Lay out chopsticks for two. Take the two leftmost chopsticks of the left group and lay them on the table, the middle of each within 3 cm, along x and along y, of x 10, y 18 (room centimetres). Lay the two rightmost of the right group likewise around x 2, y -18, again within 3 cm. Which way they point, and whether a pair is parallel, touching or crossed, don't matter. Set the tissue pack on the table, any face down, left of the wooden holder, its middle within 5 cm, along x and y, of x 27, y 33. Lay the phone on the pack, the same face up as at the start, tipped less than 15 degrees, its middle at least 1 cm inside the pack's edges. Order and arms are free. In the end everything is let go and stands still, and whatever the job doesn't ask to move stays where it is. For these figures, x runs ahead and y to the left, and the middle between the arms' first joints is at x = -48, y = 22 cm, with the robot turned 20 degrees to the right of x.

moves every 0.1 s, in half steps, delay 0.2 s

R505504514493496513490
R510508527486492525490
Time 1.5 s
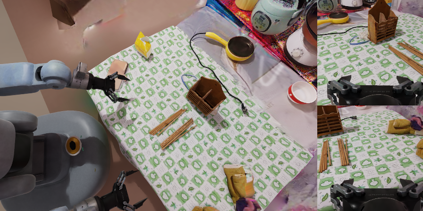C572 R491669230576556533535508407104e349612173 L471660326580559508510499401104e318613304

R524494539483490527482e738460269
R518500537479486530487e799420265
R507516532472484539481e834388316
R505528515465484545487e834372384
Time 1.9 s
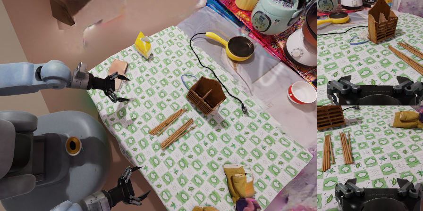C572 R494669238566567534538509408086e373609157 L471660326580559508510499401104e318613304

R509532498458486548481e816360444
R520528486456486545487e787354494
R530518487459488542481e753350534
R541508493463488534487e715352564
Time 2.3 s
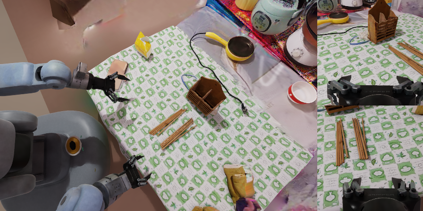C572 R491674248542586530546509412065e419593144 L471660326580559508510499401104e318613304

R548502507470488530481e680352588
R545500517475490527487
R538504515477490525481
R539504516477490525486
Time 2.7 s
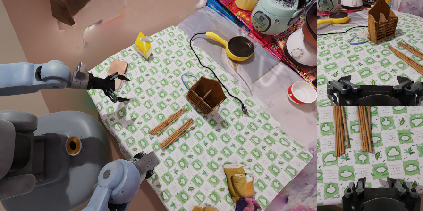C572 R492678251514598515552505415044e457564161 L471660326580559508510499401104e318613304

R542506506479492518484e570330698
R553504494481494510490e530370694
R544508490490498498494
R535508492501500488500
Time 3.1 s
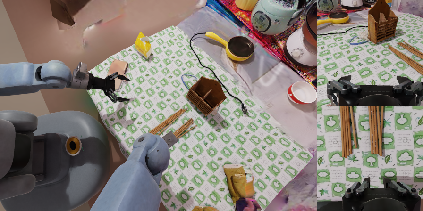C572 R493680257495600505557507418025e473538189 L471660326580559508510499401104e318613304

R511512496506500491500
R500514502506500493500
R501516504506500491500
R500516502506500491500
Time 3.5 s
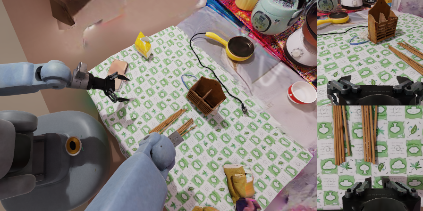C572 R499682257503600507557504418024e473533197 L471660326580559508510499401104e318613304

R499510498
R499510498503500497500
R504512499506500493500
R499512498
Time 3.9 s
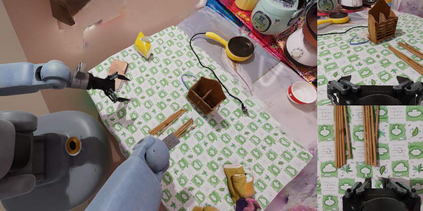C572 R500684258508599511557504418024e473534196 L471660326580559508510499401104e318613304

R496512499503500497500e500502500
R503512503506500493500e500504498
R498510500
R495506497
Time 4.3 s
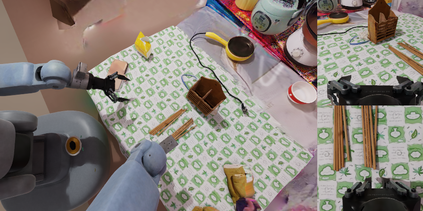C572 R502686259513598514557504418024e473534194 L471660326580559508510499401104e318613304

hold
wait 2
R506514501500498500500
R513526507
R515522508
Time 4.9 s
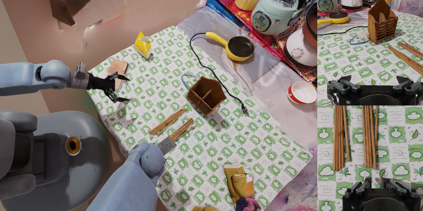C572 R501687259513598515558505418024e473536195 L471660326580559508510499401104e318613304

R513512507
R513504507
R510502509
R510500509
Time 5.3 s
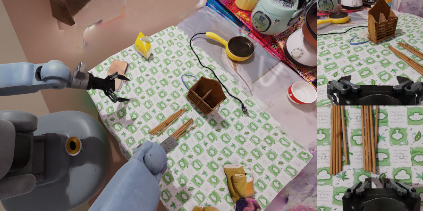C572 R503690260513598515558505419024e473539197 L471660326580559508510499401104e318613304

R510500511e499512498
R508500510e499512496
R511500507
R511500498
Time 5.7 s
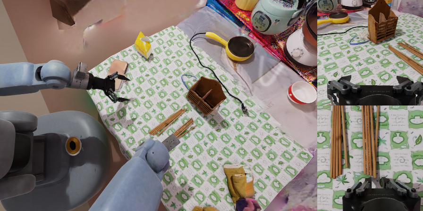C572 R505690261513598515558505419024e473540197 L471660326580559508510499401104e318613304

R510500494
R508500492
R511500488
R514500495
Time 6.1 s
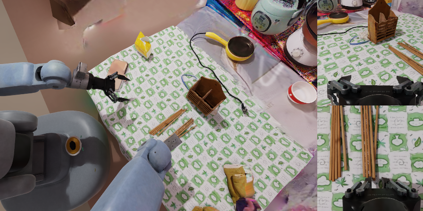C572 R506690261513598515558505419023e473541197 L471660326580559508510499401104e318613304

R516500502
R513500505
R510500509
R512500511
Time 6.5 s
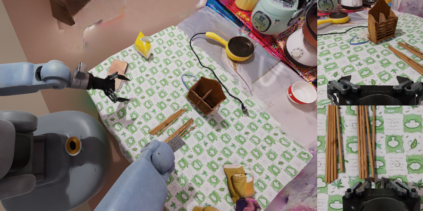C572 R509690260513598515558505419023e473541197 L471660326580559508510499401104e318613304

R512500511
R507500506
R501500502
hold
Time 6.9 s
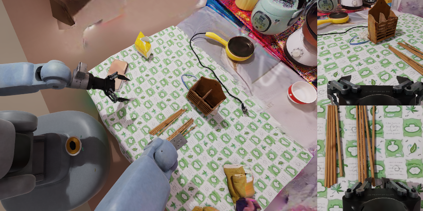C572 R511690262513598515558505419023e473542198 L471660326580559508510499401104e318613304

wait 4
R500500502500500500495
R500500502500500500495
R500500502500500500492
R500500500500500500492
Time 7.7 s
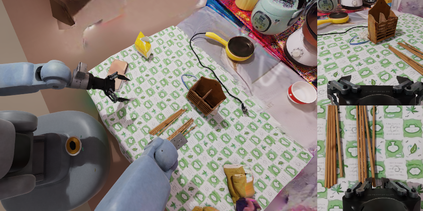C572 R511690262513598515558505419020e473542199 L471660326580559508510499401104e318613304

R502500500500500500492
R502500500500500500494
R502500500500500500495
R500500500500500500495
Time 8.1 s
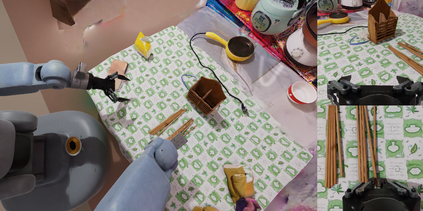C572 R511691262513598515558505419010e473542199 L471660326580559508510499401104e318613304

R500500500500500500495
R500500500500500500495
R500500500500500500495
R500500500500500500495
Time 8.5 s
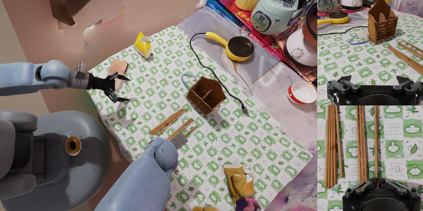C572 R511691262513598515558505419006e473541198 L471660326580559508510499401104e318613304

R503480495500500500506
R507462489
R514466485
R511482486
R507492487
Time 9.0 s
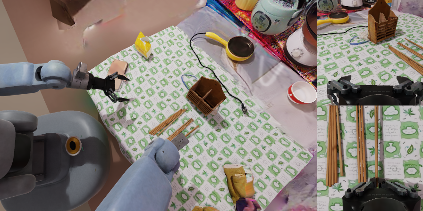C572 R512686261513598515558505419006e473539197 L471660326580559508510499401104e318613304

R510492486
R510492484
R512492484
R510494486
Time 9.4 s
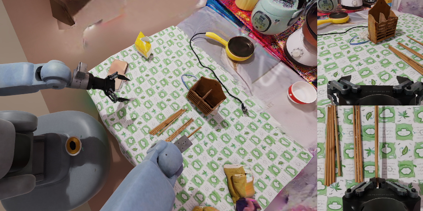C572 R514684259513598515558505419006e473537196 L471660326580559508510499401104e318613304

R506496491e501490506
R504498493e500490508
R502498499
R502500499
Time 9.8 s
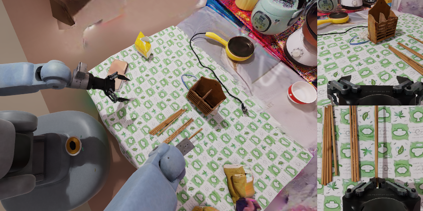C572 R514683257513598515558505419006e473536195 L471660326580559508510499401104e318613304

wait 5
R500498482507500506500
R500498465516502510500
R507498436521506515500
R506500432524506518500
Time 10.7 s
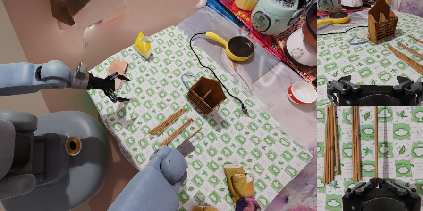C572 R514683255509597521558512419006e473535191 L471660326580559508510499401104e318613304

R508500424526506519500e491510444
R506502423526506521500e490516456
R510502424523506518500
R510502432519506515500
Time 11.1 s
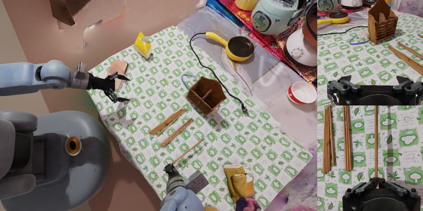C572 R513680243495591540552537423006e471537179 L471660326580559508510499401104e318613304

R506504450516504512500
R507510463514504510500
R506514466514504510500e500538510
R504516466510504509500e500540516
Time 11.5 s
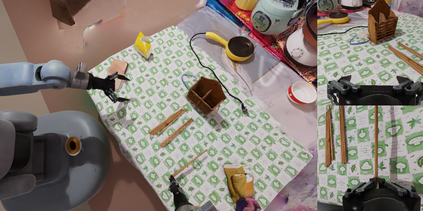C572 R514679235488584553546552428006e470544175 L471660326580559508510499401104e318613304

R504514474505502505500
R503514488505502505500
R501516494505500505500
R501520494505500503500
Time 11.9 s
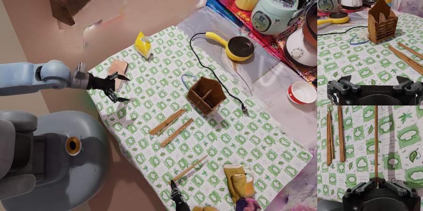C572 R515681231485579559541559431006e469551177 L471660326580559508510499401104e318613304

R501518494505502503500
R501516494505502503500e497536520
R501510496501500502514e500520518
R500508492498498500513
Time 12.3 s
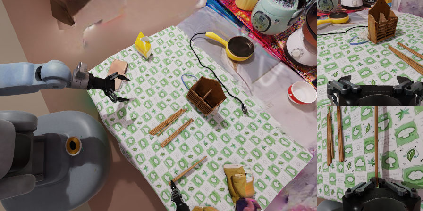C572 R515683231483576563539564434006e469557178 L471660326580559508510499401104e318613304

R501502496500500500510
hold
hold
hold
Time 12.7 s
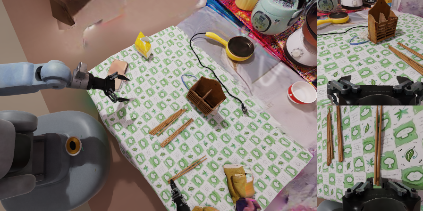C572 R515684230483576563540564434018e469559180 L471660326580559508510499401104e318613304

hold
hold
hold
hold
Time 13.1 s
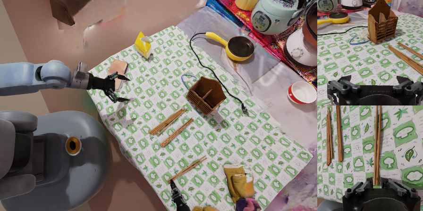C572 R515684230482576563539564434018e469558180 L471660326580559508510499401104e319614304

hold
R500480500500500500513 L504506484499496514493
R499462498500500500513 L509512469495494528493
R499452494497500497522 L523502454493494529486e592486746
R492456490493500494516 L521506456496494534490e635466797
R488462491487502485522 L505524452499494547485e681456769
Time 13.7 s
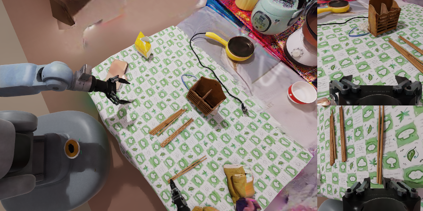C572 R515679229483577562540562433034e469550177 L473661322573568508515496401095e327615314

R484466490481504477515 L494536449499494557490e707458701
R473466494481502477522 L488540456501494564485e714464637
R468468495481502477515e483408477 L493534461504494563490e706474578
R472472489481502477521e480420481 L503522462503494556485e690484529
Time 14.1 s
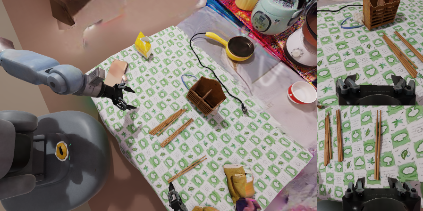C572 R515673225498586551547546424058e468532170 L476665312555583506521493403079e351612342

R471472485479502476515 L518508461501494548490e665492490
R473474483479502475522 L533500456499490529485
R470472487481502477515 L528506453498484518490
R472476487482502479521 L520510443499480512482e620438522
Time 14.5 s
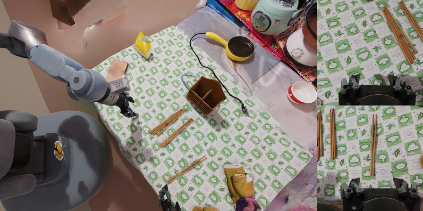C572 R513669221517592536552523418082e464517166 L477669304524597508528500404063e382608348

R478480489484502482514 L523506446503478507486e612442506
R482484490487502487509 L519506445501482504491
R486492497494500492500e494494490 L520506441499480504485
R494498501e496502489 L517506436499476506487e580464468
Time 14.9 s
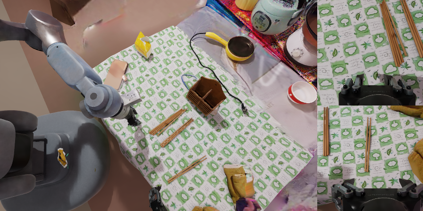C572 R511666217530592525552506415103e462511165 L480671291516598509543501410045e402600347

L518504443499480506491e574464466
L519504455499482504490
L515510462499482504492
L509508471499488504494e534482477
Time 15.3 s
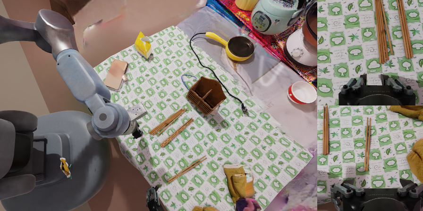C572 R510665217531592525553505415103e461510164 L482672280511599509557501418031e415595341

L507508487500494502500e534470496
L514510501
L508514500
L506514499e523476499
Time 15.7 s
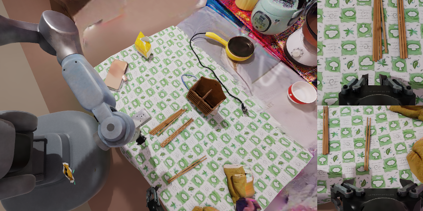C572 R510665217531592524553505415103e461510164 L483675276509599509561501421025e421592338

L506514501e526468504
L512512511
L506508510
L503510505e518476502
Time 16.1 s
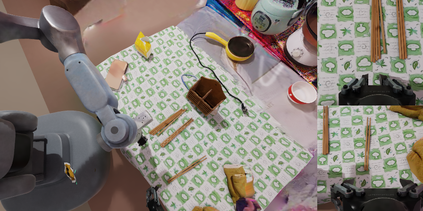C572 R510665217531592524553505415103e461510164 L484677276509599509561501421025e424588338

L505512503e522470501
L508506510
L506506508
L505510503
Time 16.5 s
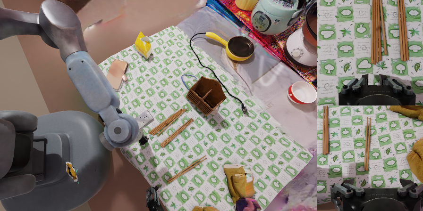C572 R510665217531592524553505415103e461510164 L485679276509599509561501421025e426585338

L503510503e517478498
L500506500e516476500
L505498505
hold
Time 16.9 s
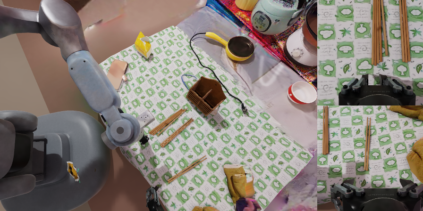C572 R510665217531592524553505415103e461510164 L485681277509599509561502421025e427583338

hold
hold
L502508500
L505518503
L505524505
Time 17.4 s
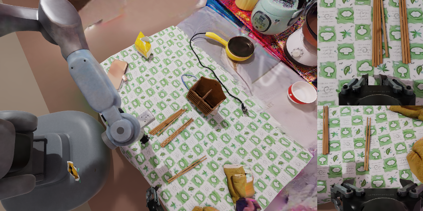C572 R510665217531592524553505415103e461510164 L486681277509599509561501421025e428582338

L503526507
L505518505e508494494
L506512508e509492496
L512504509
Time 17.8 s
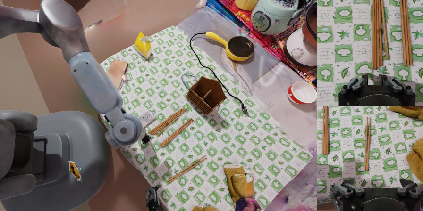C572 R510665217531592524553505415103e461510164 L487685278509599508561501421025e428583337

L508502508
L509502506
L510500509
L504500511
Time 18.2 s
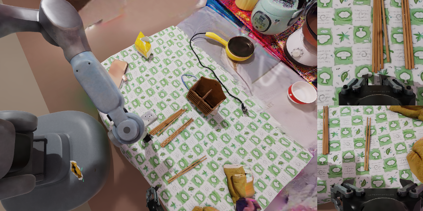C572 R510665217531592524553505415103e461510164 L489686279509599509561501421025e429582337

L495500513
L492502515
L492502515
L502502517
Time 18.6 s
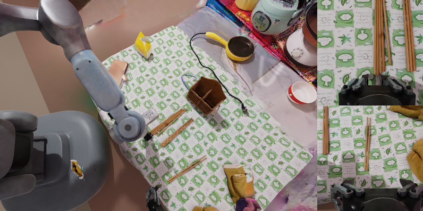C572 R510665217531592524553505415103e461510164 L489686281509599509561501421025e428581338

L510502517
L518502519
L519502523
L512502517502498500495
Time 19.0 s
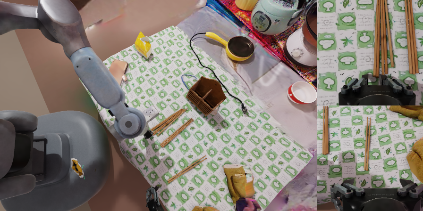C572 R510665217531592524553505415103e461510164 L490686283509599508561501421025e428581340

L504502509502498500495
L499500504500500500492
L500500502500500500492
L500500502500500500492
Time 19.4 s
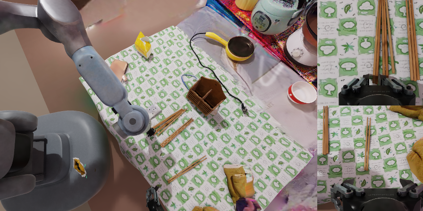C572 R510665217531592524553505415103e461510164 L492686285509599509561502421020e428580340

L500502502500500500493
L500502502500500500494
L500500502500500500495
L500500502500500500495
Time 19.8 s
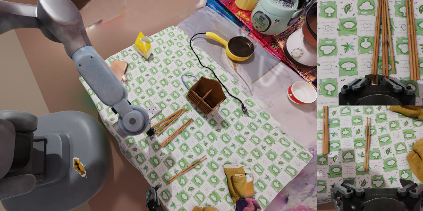C572 R510665217531592524553505415103e461510164 L492686285509599509561501421013e428580340

L500500502500500500495
L497482505500500500506
L491464510
L493466511
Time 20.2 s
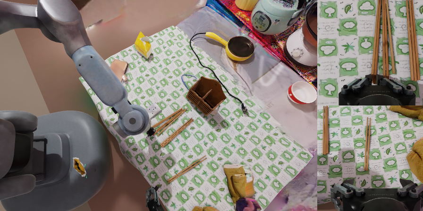C572 R510665217531592524553505415103e461510164 L491685286509599509561502421012e428580341

L494478509
L491488510
L491490510
L494490509
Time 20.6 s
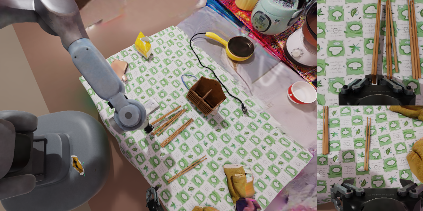C572 R510665217531592524553505415103e461510164 L489681289509599509561502421012e427578345

L494490509
L494490507
L497494503
L500496498
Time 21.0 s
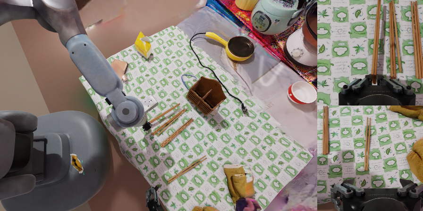C572 R510665217531592524553505415103e461510164 L488679291509599509561502421012e425577347

L502496499
L502496499
hold
hold
hold
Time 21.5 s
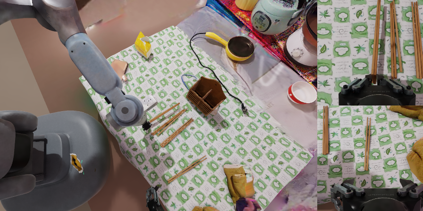C572 R510665217531592524553505415103e461510164 L488679291509599509561502421012e425577348

hold
L496500516
L495502532500504500500
L492502558
L490502569500506500500
L492502552
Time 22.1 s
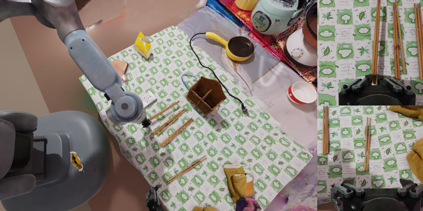C572 R510665217531592524553505415103e461510164 L487679296509599509560501420012e423576351

L491504545
L492502543500504500500
L491504553
L495502528
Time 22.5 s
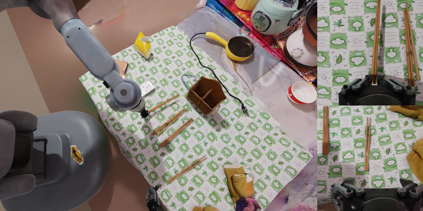C572 R510665217531592524553505415103e461510164 L485679307509599508558502419012e419574357

L496510518500504500500
L496514518
L494518523
L496514518
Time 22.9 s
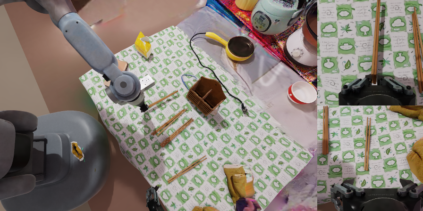C572 R510665217531592524553505415103e461510164 L485680311510599508557501418012e416573360

L496514509
L498516508500502500500
L497520505
L497520505
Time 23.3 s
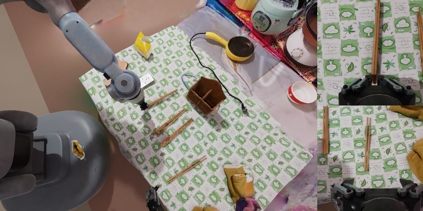C572 R510665217531592524553505415103e461510164 L485683313510599508556501417012e415573361

L495516503
L496510501502502500514
L498506500500502500513
L498504500500500502510
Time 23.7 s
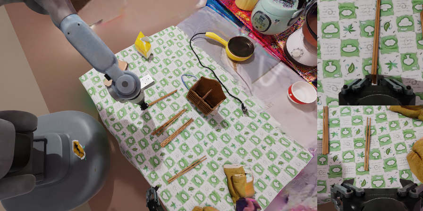C572 R510665217531592524553505415103e461510164 L485685314510599509556502417015e415574361

L498504501
hold
hold
hold
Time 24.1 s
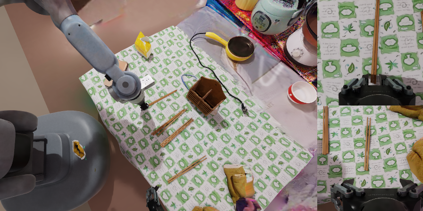C572 R510665217531592524553505415103e461510164 L485685314509599508556502417025e415574361

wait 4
L500476500500500500507
L500452500500500500507
L504440519500492498513
L503442540503482497510
L498460561505472497514
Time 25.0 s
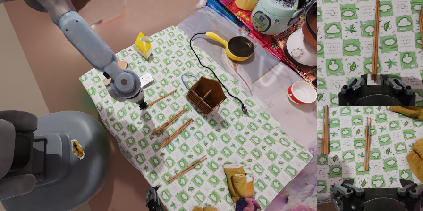C572 R510665217531592524553505415103e461510164 L484679315509599509557502418033e414572363

L499474566504468499510
L498486553504476501506
L499486555504474499510e478502515
L497484565504468499509e474504516
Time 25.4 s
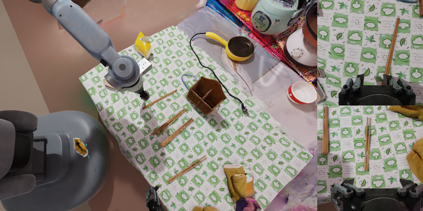C572 R510665217531592524553505415103e461510164 L483673327507599514572504431046e410569367

L497490555502474499506
L497488555502474499510
L495486565504468499509
L496488559504474499506
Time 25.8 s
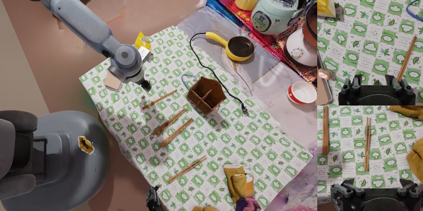C572 R510665217531592524553505415103e461510164 L481670337505598517584505446056e407569370

L497488555504474499510
L497484565504468499508
L498486559504474499506
L498486559504474499510
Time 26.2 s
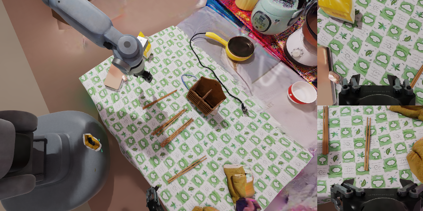C572 R510665217531592524553505415103e461510164 L479668349501598521593506464069e404568372

L497484563504468499509
L498486559504474499506
L499486557502474499509
L495484565504468499508
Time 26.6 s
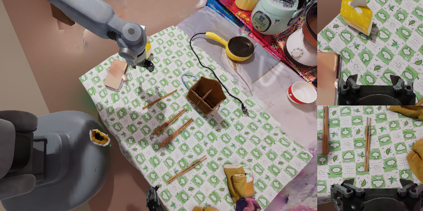C572 R510665217531592524553505415103e461510164 L478665360498597524598506482078e402566373

L498484561504474499506e491504504
L499486557504474499510e491506502
L493488564504468499509
L495490556504474499507
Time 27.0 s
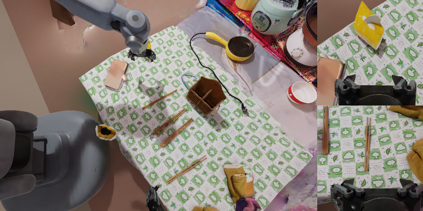C572 R510665217531592524553505415103e461510164 L477662370494597525600506501087e401566374

L496490559502474500510
L497490565504468499508
L499492557504472499506
L498496553504472499500
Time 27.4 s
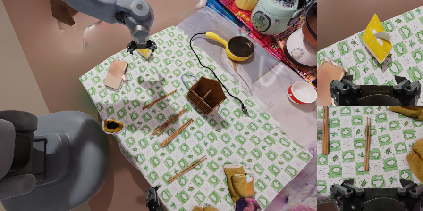C572 R510665217531592524553505415103e461510164 L475661382489596526597505522100e401566374

L498498559504466499500
L498498545502476499500
L497500538502478499500e506514491
L497504538502476499500e509516488
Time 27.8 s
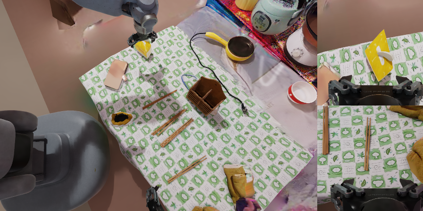C572 R510665217531592524553505415103e461510164 L474660392484595526592504540101e403566373

L495508538502476500500
L497504528502484500500
L499502522502486500500
L499500520502488499500
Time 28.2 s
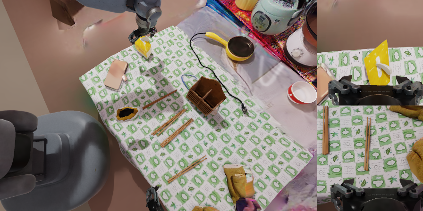C572 R510665217531592524553505415103e461510164 L473661397481595526585503552101e404568371

L500500518502488499500
L502502517500490498500
L502502517500490500500
L500500516502492500500
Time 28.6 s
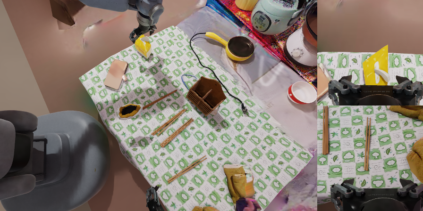C572 R510665217531592524553505415103e461510164 L473662401479595525581502559101e406568370

L501500515502492499500
L500500508e501510494
Le501510496
L501502494
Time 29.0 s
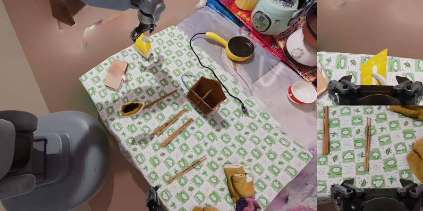C572 R510665217531592524553505415103e461510164 L473662404479594526578501562101e407569369

hold
hold
hold
hold
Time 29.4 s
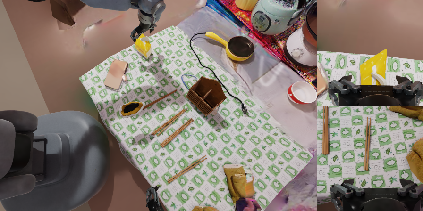C572 R510665217531592524553505415103e461510164 L473662403479594525578501563101e407570369

L495516505
L487532509500502500500
L486552505
L493560503
L499558498
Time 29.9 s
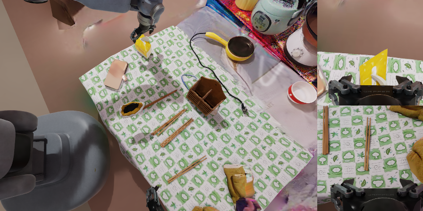C572 R510665217531592524553505415103e461510164 L472668405479594526579501562101e407572368

L496552501
L495530503e507524481
L496512501500500502494e500516490
L499504496498498500494
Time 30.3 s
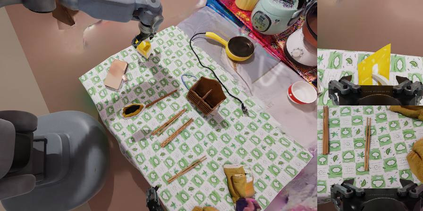C572 R510665217531592524553505415103e461510164 L472677405479594526579501561101e409576364

L499502498498500500487
L498502500500500500487
L498500501500500500487
L500500502500500500487
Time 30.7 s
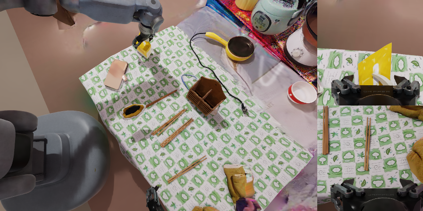C572 R510665217531592524553505415103e461510164 L472677404479594525579501562088e409578363

L500500502500500500487
L500500502500500500487
L500500500500500500487
L500500500500500500487
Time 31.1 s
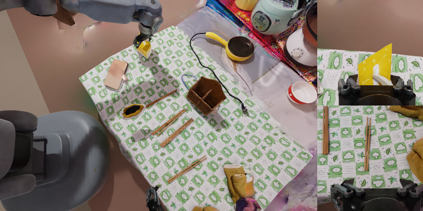C572 R510665217531592524553505415103e461510164 L472677404479594525579501562071e409578363

L500500500500500500487
L500500500500500500487
L500500500500500500487
L500500500500500500487
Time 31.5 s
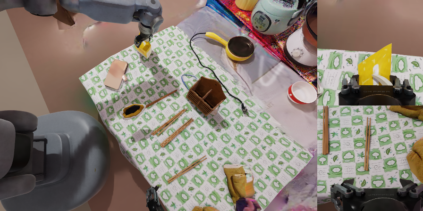C572 R510665217531592524553505415103e461510164 L472677404479594525579501562062e409578363

L500500500500500500487
L500500500500500500494
L500500500500500500494
L505484497500500500494
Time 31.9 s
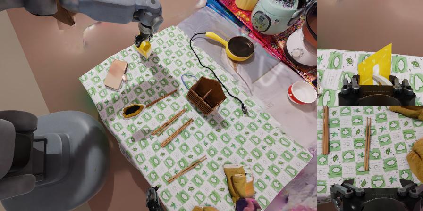C572 R510665217531592524553505415103e461510164 L472677404479594525579501562061e409577363

L508466494500500500504
L514452493
L516452494
L511470496
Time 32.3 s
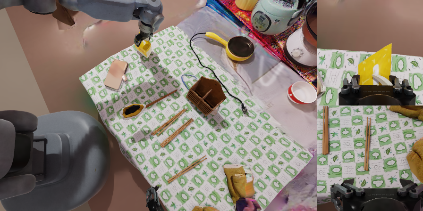C572 R510665217531592524553505415103e461510164 L472672403478594525579502562062e409576364

L506488501
hold
hold
hold
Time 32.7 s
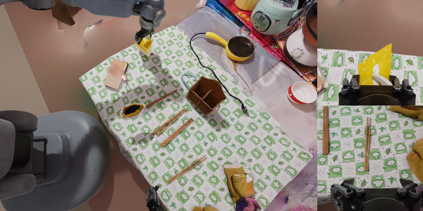C572 R510665217531592524553505415103e461510164 L474669403479594525579501562062e409574365

hold
L517498490500510500500
L535500475500522500500
L555500460500534500500
L563500453500540500500
L564498454500540498500
L562498455500538498500
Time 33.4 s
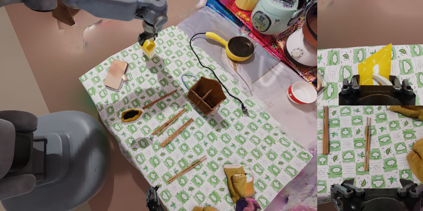C572 R510665217531592524553505415103e461510164 L482669398484594529590502544062e412574363

L562500455500538500500
L565500452500540500500
L564498454500540500500
L562498457500538500500
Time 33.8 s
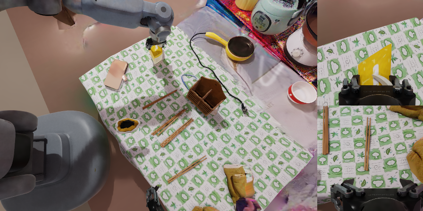C572 R510665217531592524553505415103e461510164 L496669390493594532599502517062e417574359

L559500459500536498500
L550504465500534498500
L533504475500524500500
L523512483500514500500
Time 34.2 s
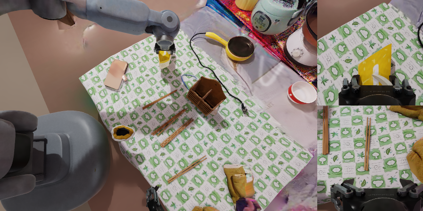C572 R510665217531592524553505415103e461510164 L508669383502594533599501490062e421574355

L522520487500510500500
L515524487500508500500
L508516492
L502514499
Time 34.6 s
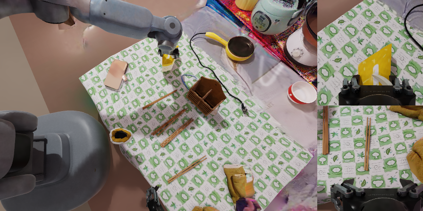C572 R510665217531592524553505415103e461510164 L512672380505594533598501482062e423574352

L502516499
L501518496
L499518496
L501518496
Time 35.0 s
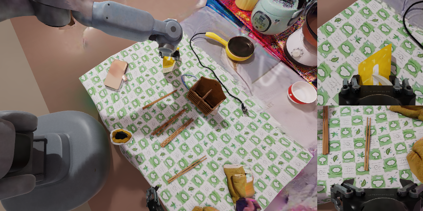C572 R510665217531592524553505415103e461510164 L513674380505594533598501482062e425575350

L501516496
L501510496500502500525
L501504496498502500525
L501502496498500500519
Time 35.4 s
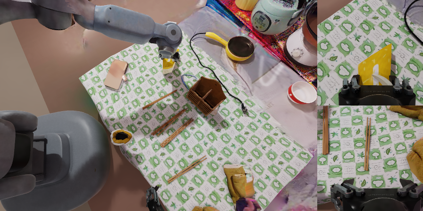C572 R510665217531592524553505415103e461510164 L513677380505594533598502481067e425576348

L500502498500500500506
hold
L501502496
L501502496
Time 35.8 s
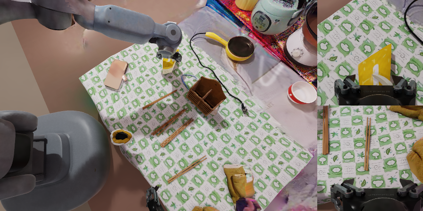C572 R510665217531592524553505415103e461510164 L513677380505594533598502481086e425576348

hold
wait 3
L500478500
L500454500
L500424502498500500509
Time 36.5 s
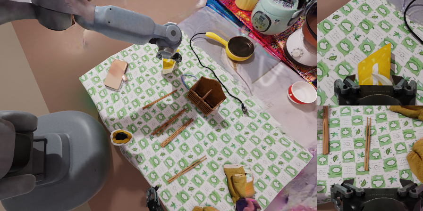C572 R510665217531592524553505415103e461510164 L512676379505594533598502481086e425575350

L498406500498500500509
L474432496499500498510
L449468488499502498505
L433492486
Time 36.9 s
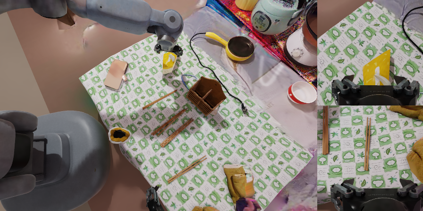C572 R510665217531592524553505415103e461510164 L510661380505594533598501482095e419572357

L434502484496502501500
L432508484
L425514488498502501500
L451510488
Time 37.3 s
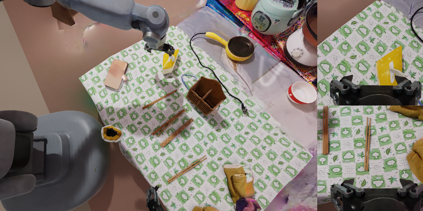C572 R510665217531592524553505415103e461510164 L497662378505595531598501482097e409571367

L451508488e467484527
L439510490496500501500e455482533
L425512495
L452508495
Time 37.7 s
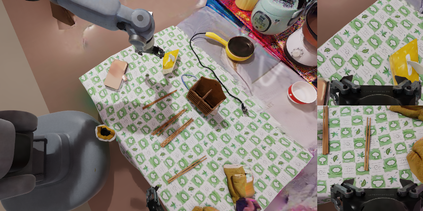C572 R510665217531592524553505415103e461510164 L485664376504596529598502481097e400570373

L453510489498502500505
L441510490498502500505
L424516492
L451510490
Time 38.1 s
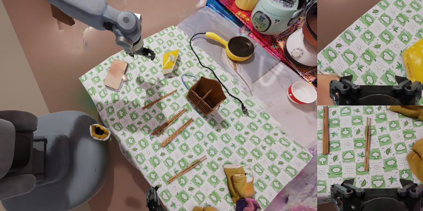C572 R510665217531592524553505415103e461510164 L474666375504596528598501480101e391569377

L449512490498502501500
L441514490
L424520492496500501500
L451514490
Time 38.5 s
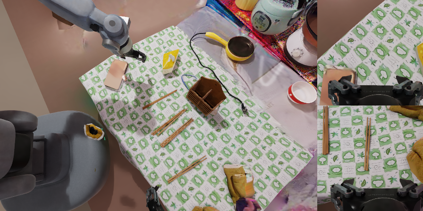C572 R510665217531592524553505415103e461510164 L463669373504596527598501480101e383567381

L454514495
L455516491
L448518496
L458514494498502501500
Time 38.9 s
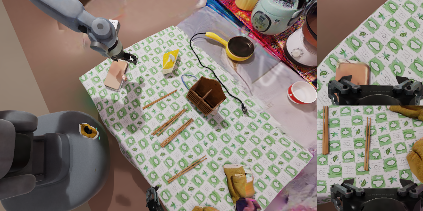C572 R510665217531592524553505415103e461510164 L452673372504597526598501480101e376566383

L468510496
L474508498
L480508497
L482506500
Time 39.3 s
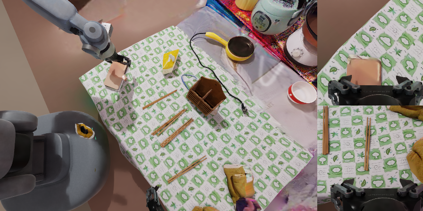C572 R510665217531592524553505415103e461510164 L446675371504597525598501479101e371564384

L484504500
L484504500
L485506501
L485506501
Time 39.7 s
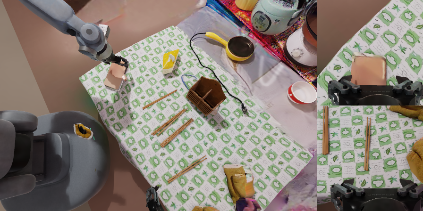C572 R510665217531592524553505415103e461510164 L443676370504597525598501479101e369564384

L489502502
L496500501
hold
hold
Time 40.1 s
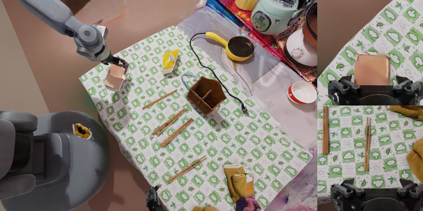C572 R510665217531592524553505415103e461510164 L441677370504597525598501479101e369564384

L496510501500502502500
L492522500500504502500
L494530501
L496532499
L498530500
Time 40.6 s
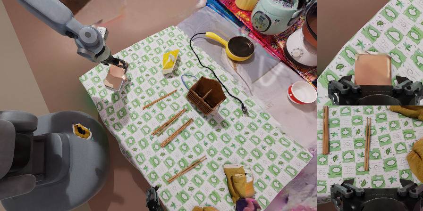C572 R510665217531592524553505415103e461510164 L441681370504597524597502477101e369565384

L498530501
L498518501500500500460
L498506501500500500460
L500500502500500500460
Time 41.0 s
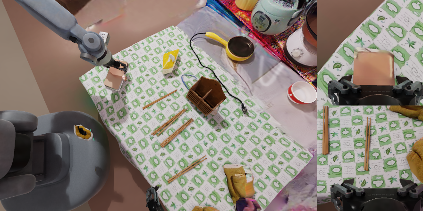C572 R510665217531592524553505415103e461510164 L440686370504597524597502477093e370567383

L500500502500500500460
L500500502500500500460
L500500502500500500460
L501484502
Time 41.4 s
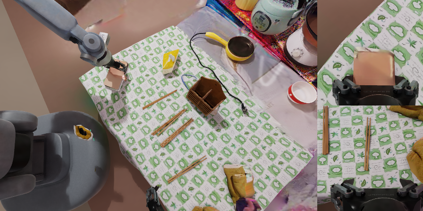C572 R510665217531592524553505415103e461510164 L440686370504597524597502477091e370567383

L502468500
L516452502
L529444501e495494503
L533448502e498498501
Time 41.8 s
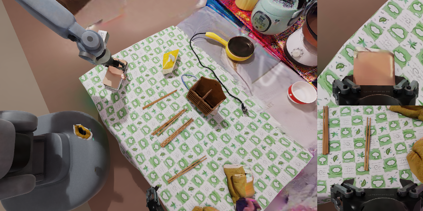C572 R510665217531592524553505415103e461510164 L440681370503597524597503477091e369566383

L531458501
L516478500
L512488501
L504496499
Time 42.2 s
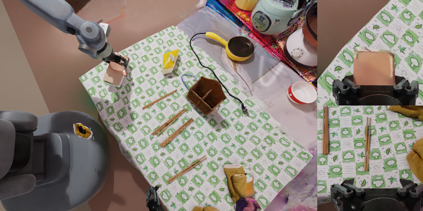C572 R510665217531592524553505415103e461510164 L445674371504597524597502477091e369565384

L502496499
L502496499
L504496499
L504496501
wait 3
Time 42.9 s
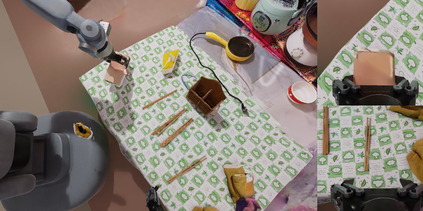C572 R510665217531592524553505415103e461510164 L445673371504597524597502477091e370565384

L518490502
L537480507500504500490
L559470512500506498490
L566466516500506498490
L564468515500506498490
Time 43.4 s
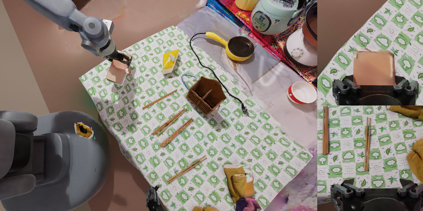C572 R510665217531592524553505415103e461510164 L451670372504597524597502475091e373565383

L566472516500504498490
L568478516500504500490
L572478515500506500490
L544484513
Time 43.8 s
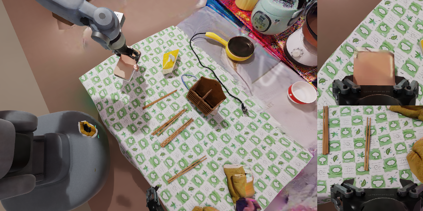C572 R510665217531592524553505415103e461510164 L464665374505597524595502470091e379566382

L546490513500502498490
L558496514500504500490
L576492516500506498490
L548494515
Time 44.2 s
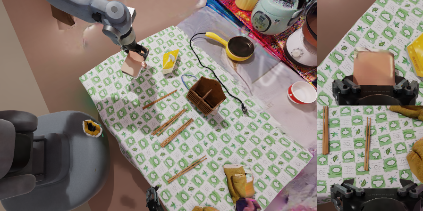C572 R510665217531592524553505415103e461510164 L475662376506597523594502467091e386567380

L548496515502502499490
L560500514502504500490
L577498514500506500490
L546498515
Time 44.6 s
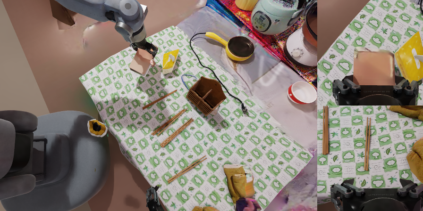C572 R510665217531592524553505415103e461510164 L487662378507597523593502463091e395569376

L545498519500502500490
L559500518500504500490e552492473
L576496516500504498490
L545496517
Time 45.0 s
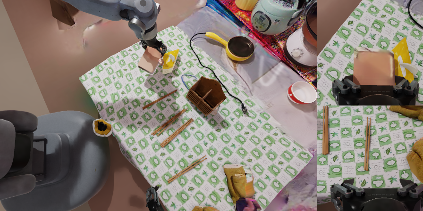C572 R510665217531592524553505415103e461510164 L498661381508597522592502460091e404569371

L541502518502502500490
L545506517502504500490
L551502510
L528500511500502500490
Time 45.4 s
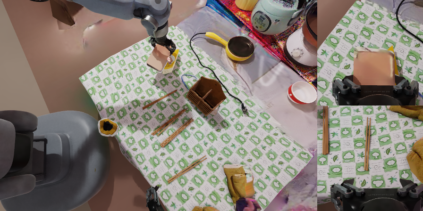C572 R510665217531592524553505415103e461510164 L509661383509597523590502457091e413568366

L518512512
L514522510
L514524503
L507514504
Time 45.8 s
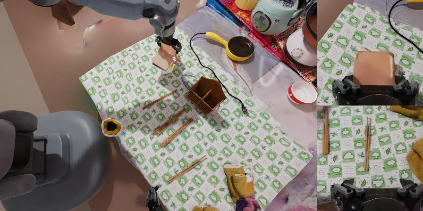C572 R510665217531592524553505415103e461510164 L514663385509597522590501456091e418568361

L501512504
L499514504
L500518500
L500520500
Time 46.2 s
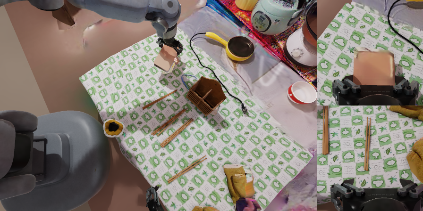C572 R510665217531592524553505415103e461510164 L515666385509597522590501456091e421569358

L500520500
L498514500
L498508501502500500514
L500504502502500500514
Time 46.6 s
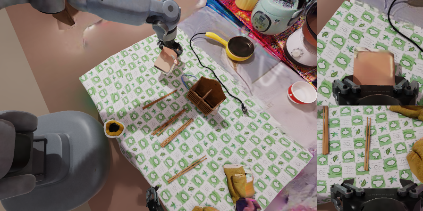C572 R510665217531592524553505415103e461510164 L515669385509597522590502456091e421570357

L500504500500500500513
L500504498500500500505
hold
hold
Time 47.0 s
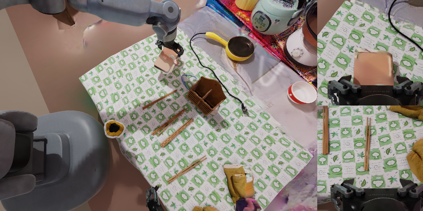C572 R510665217531592524553505415103e461510164 L515669385509597523590502456103e421570357

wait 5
L500476500
L500454500
L494432501
L482426496
L462444489
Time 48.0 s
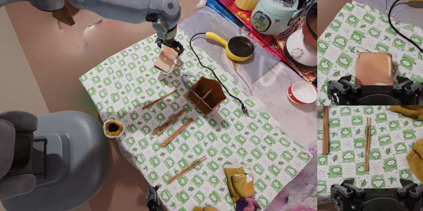C572 R510665217531592524553505415103e461510164 L514662385508597523590502457103e418568361

L445464481
L433478478
L435480478
L445482479
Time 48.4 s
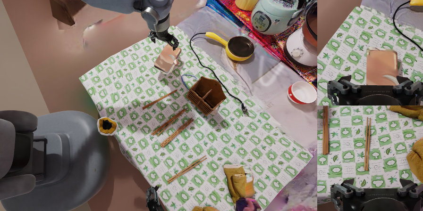C572 R510665217531592524553505415103e461510164 L503654383509597523590502457103e409565370

L453486483
L462488487
L471490491
L477492494
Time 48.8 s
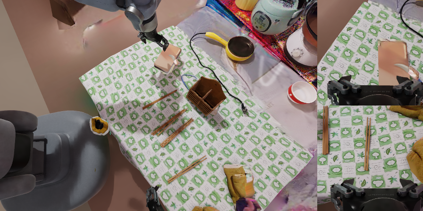C572 R510665217531592524553505415103e461510164 L494651380509597523590502457103e400564376

L479492495
L480494497
L484494496e489482510
L484494496e489482510
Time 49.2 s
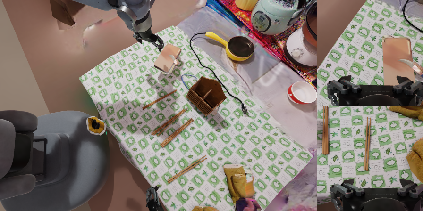C572 R510665217531592524553505415103e461510164 L490650379509597523590502456103e396563378

L485492501
L488494499
L492496500
L494498499
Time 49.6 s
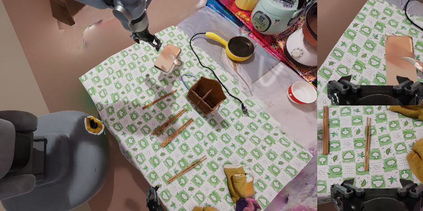C572 R510665217531592524553505415103e461510164 L487649379509597523590501456103e394561379

L496498501
hold
hold
hold
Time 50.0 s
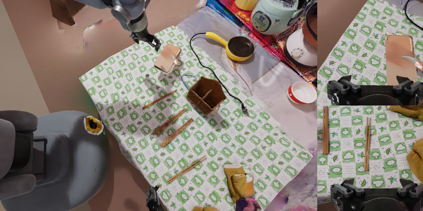C572 R510665217531592524553505415103e461510164 L487649378509597523590502456103e393561379

hold
hold
hold
hold
hold
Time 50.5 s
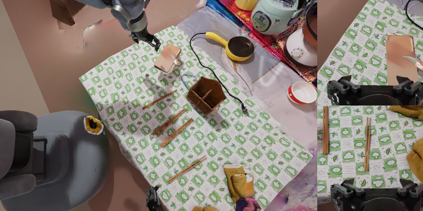C572 R510665217531592524553505415103e461510164 L486649378509597523590502456103e393561379

hold
hold
hold
hold
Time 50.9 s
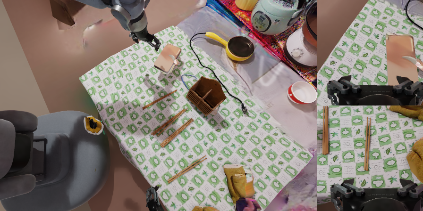C572 R510665217531592524553505415103e461510164 L486649379509597523590502456103e393561379

hold
hold
hold
hold
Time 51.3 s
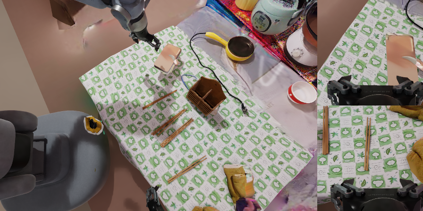C572 R510665217531592524553505415103e461510164 L486649378509597523590502456103e393561379

done
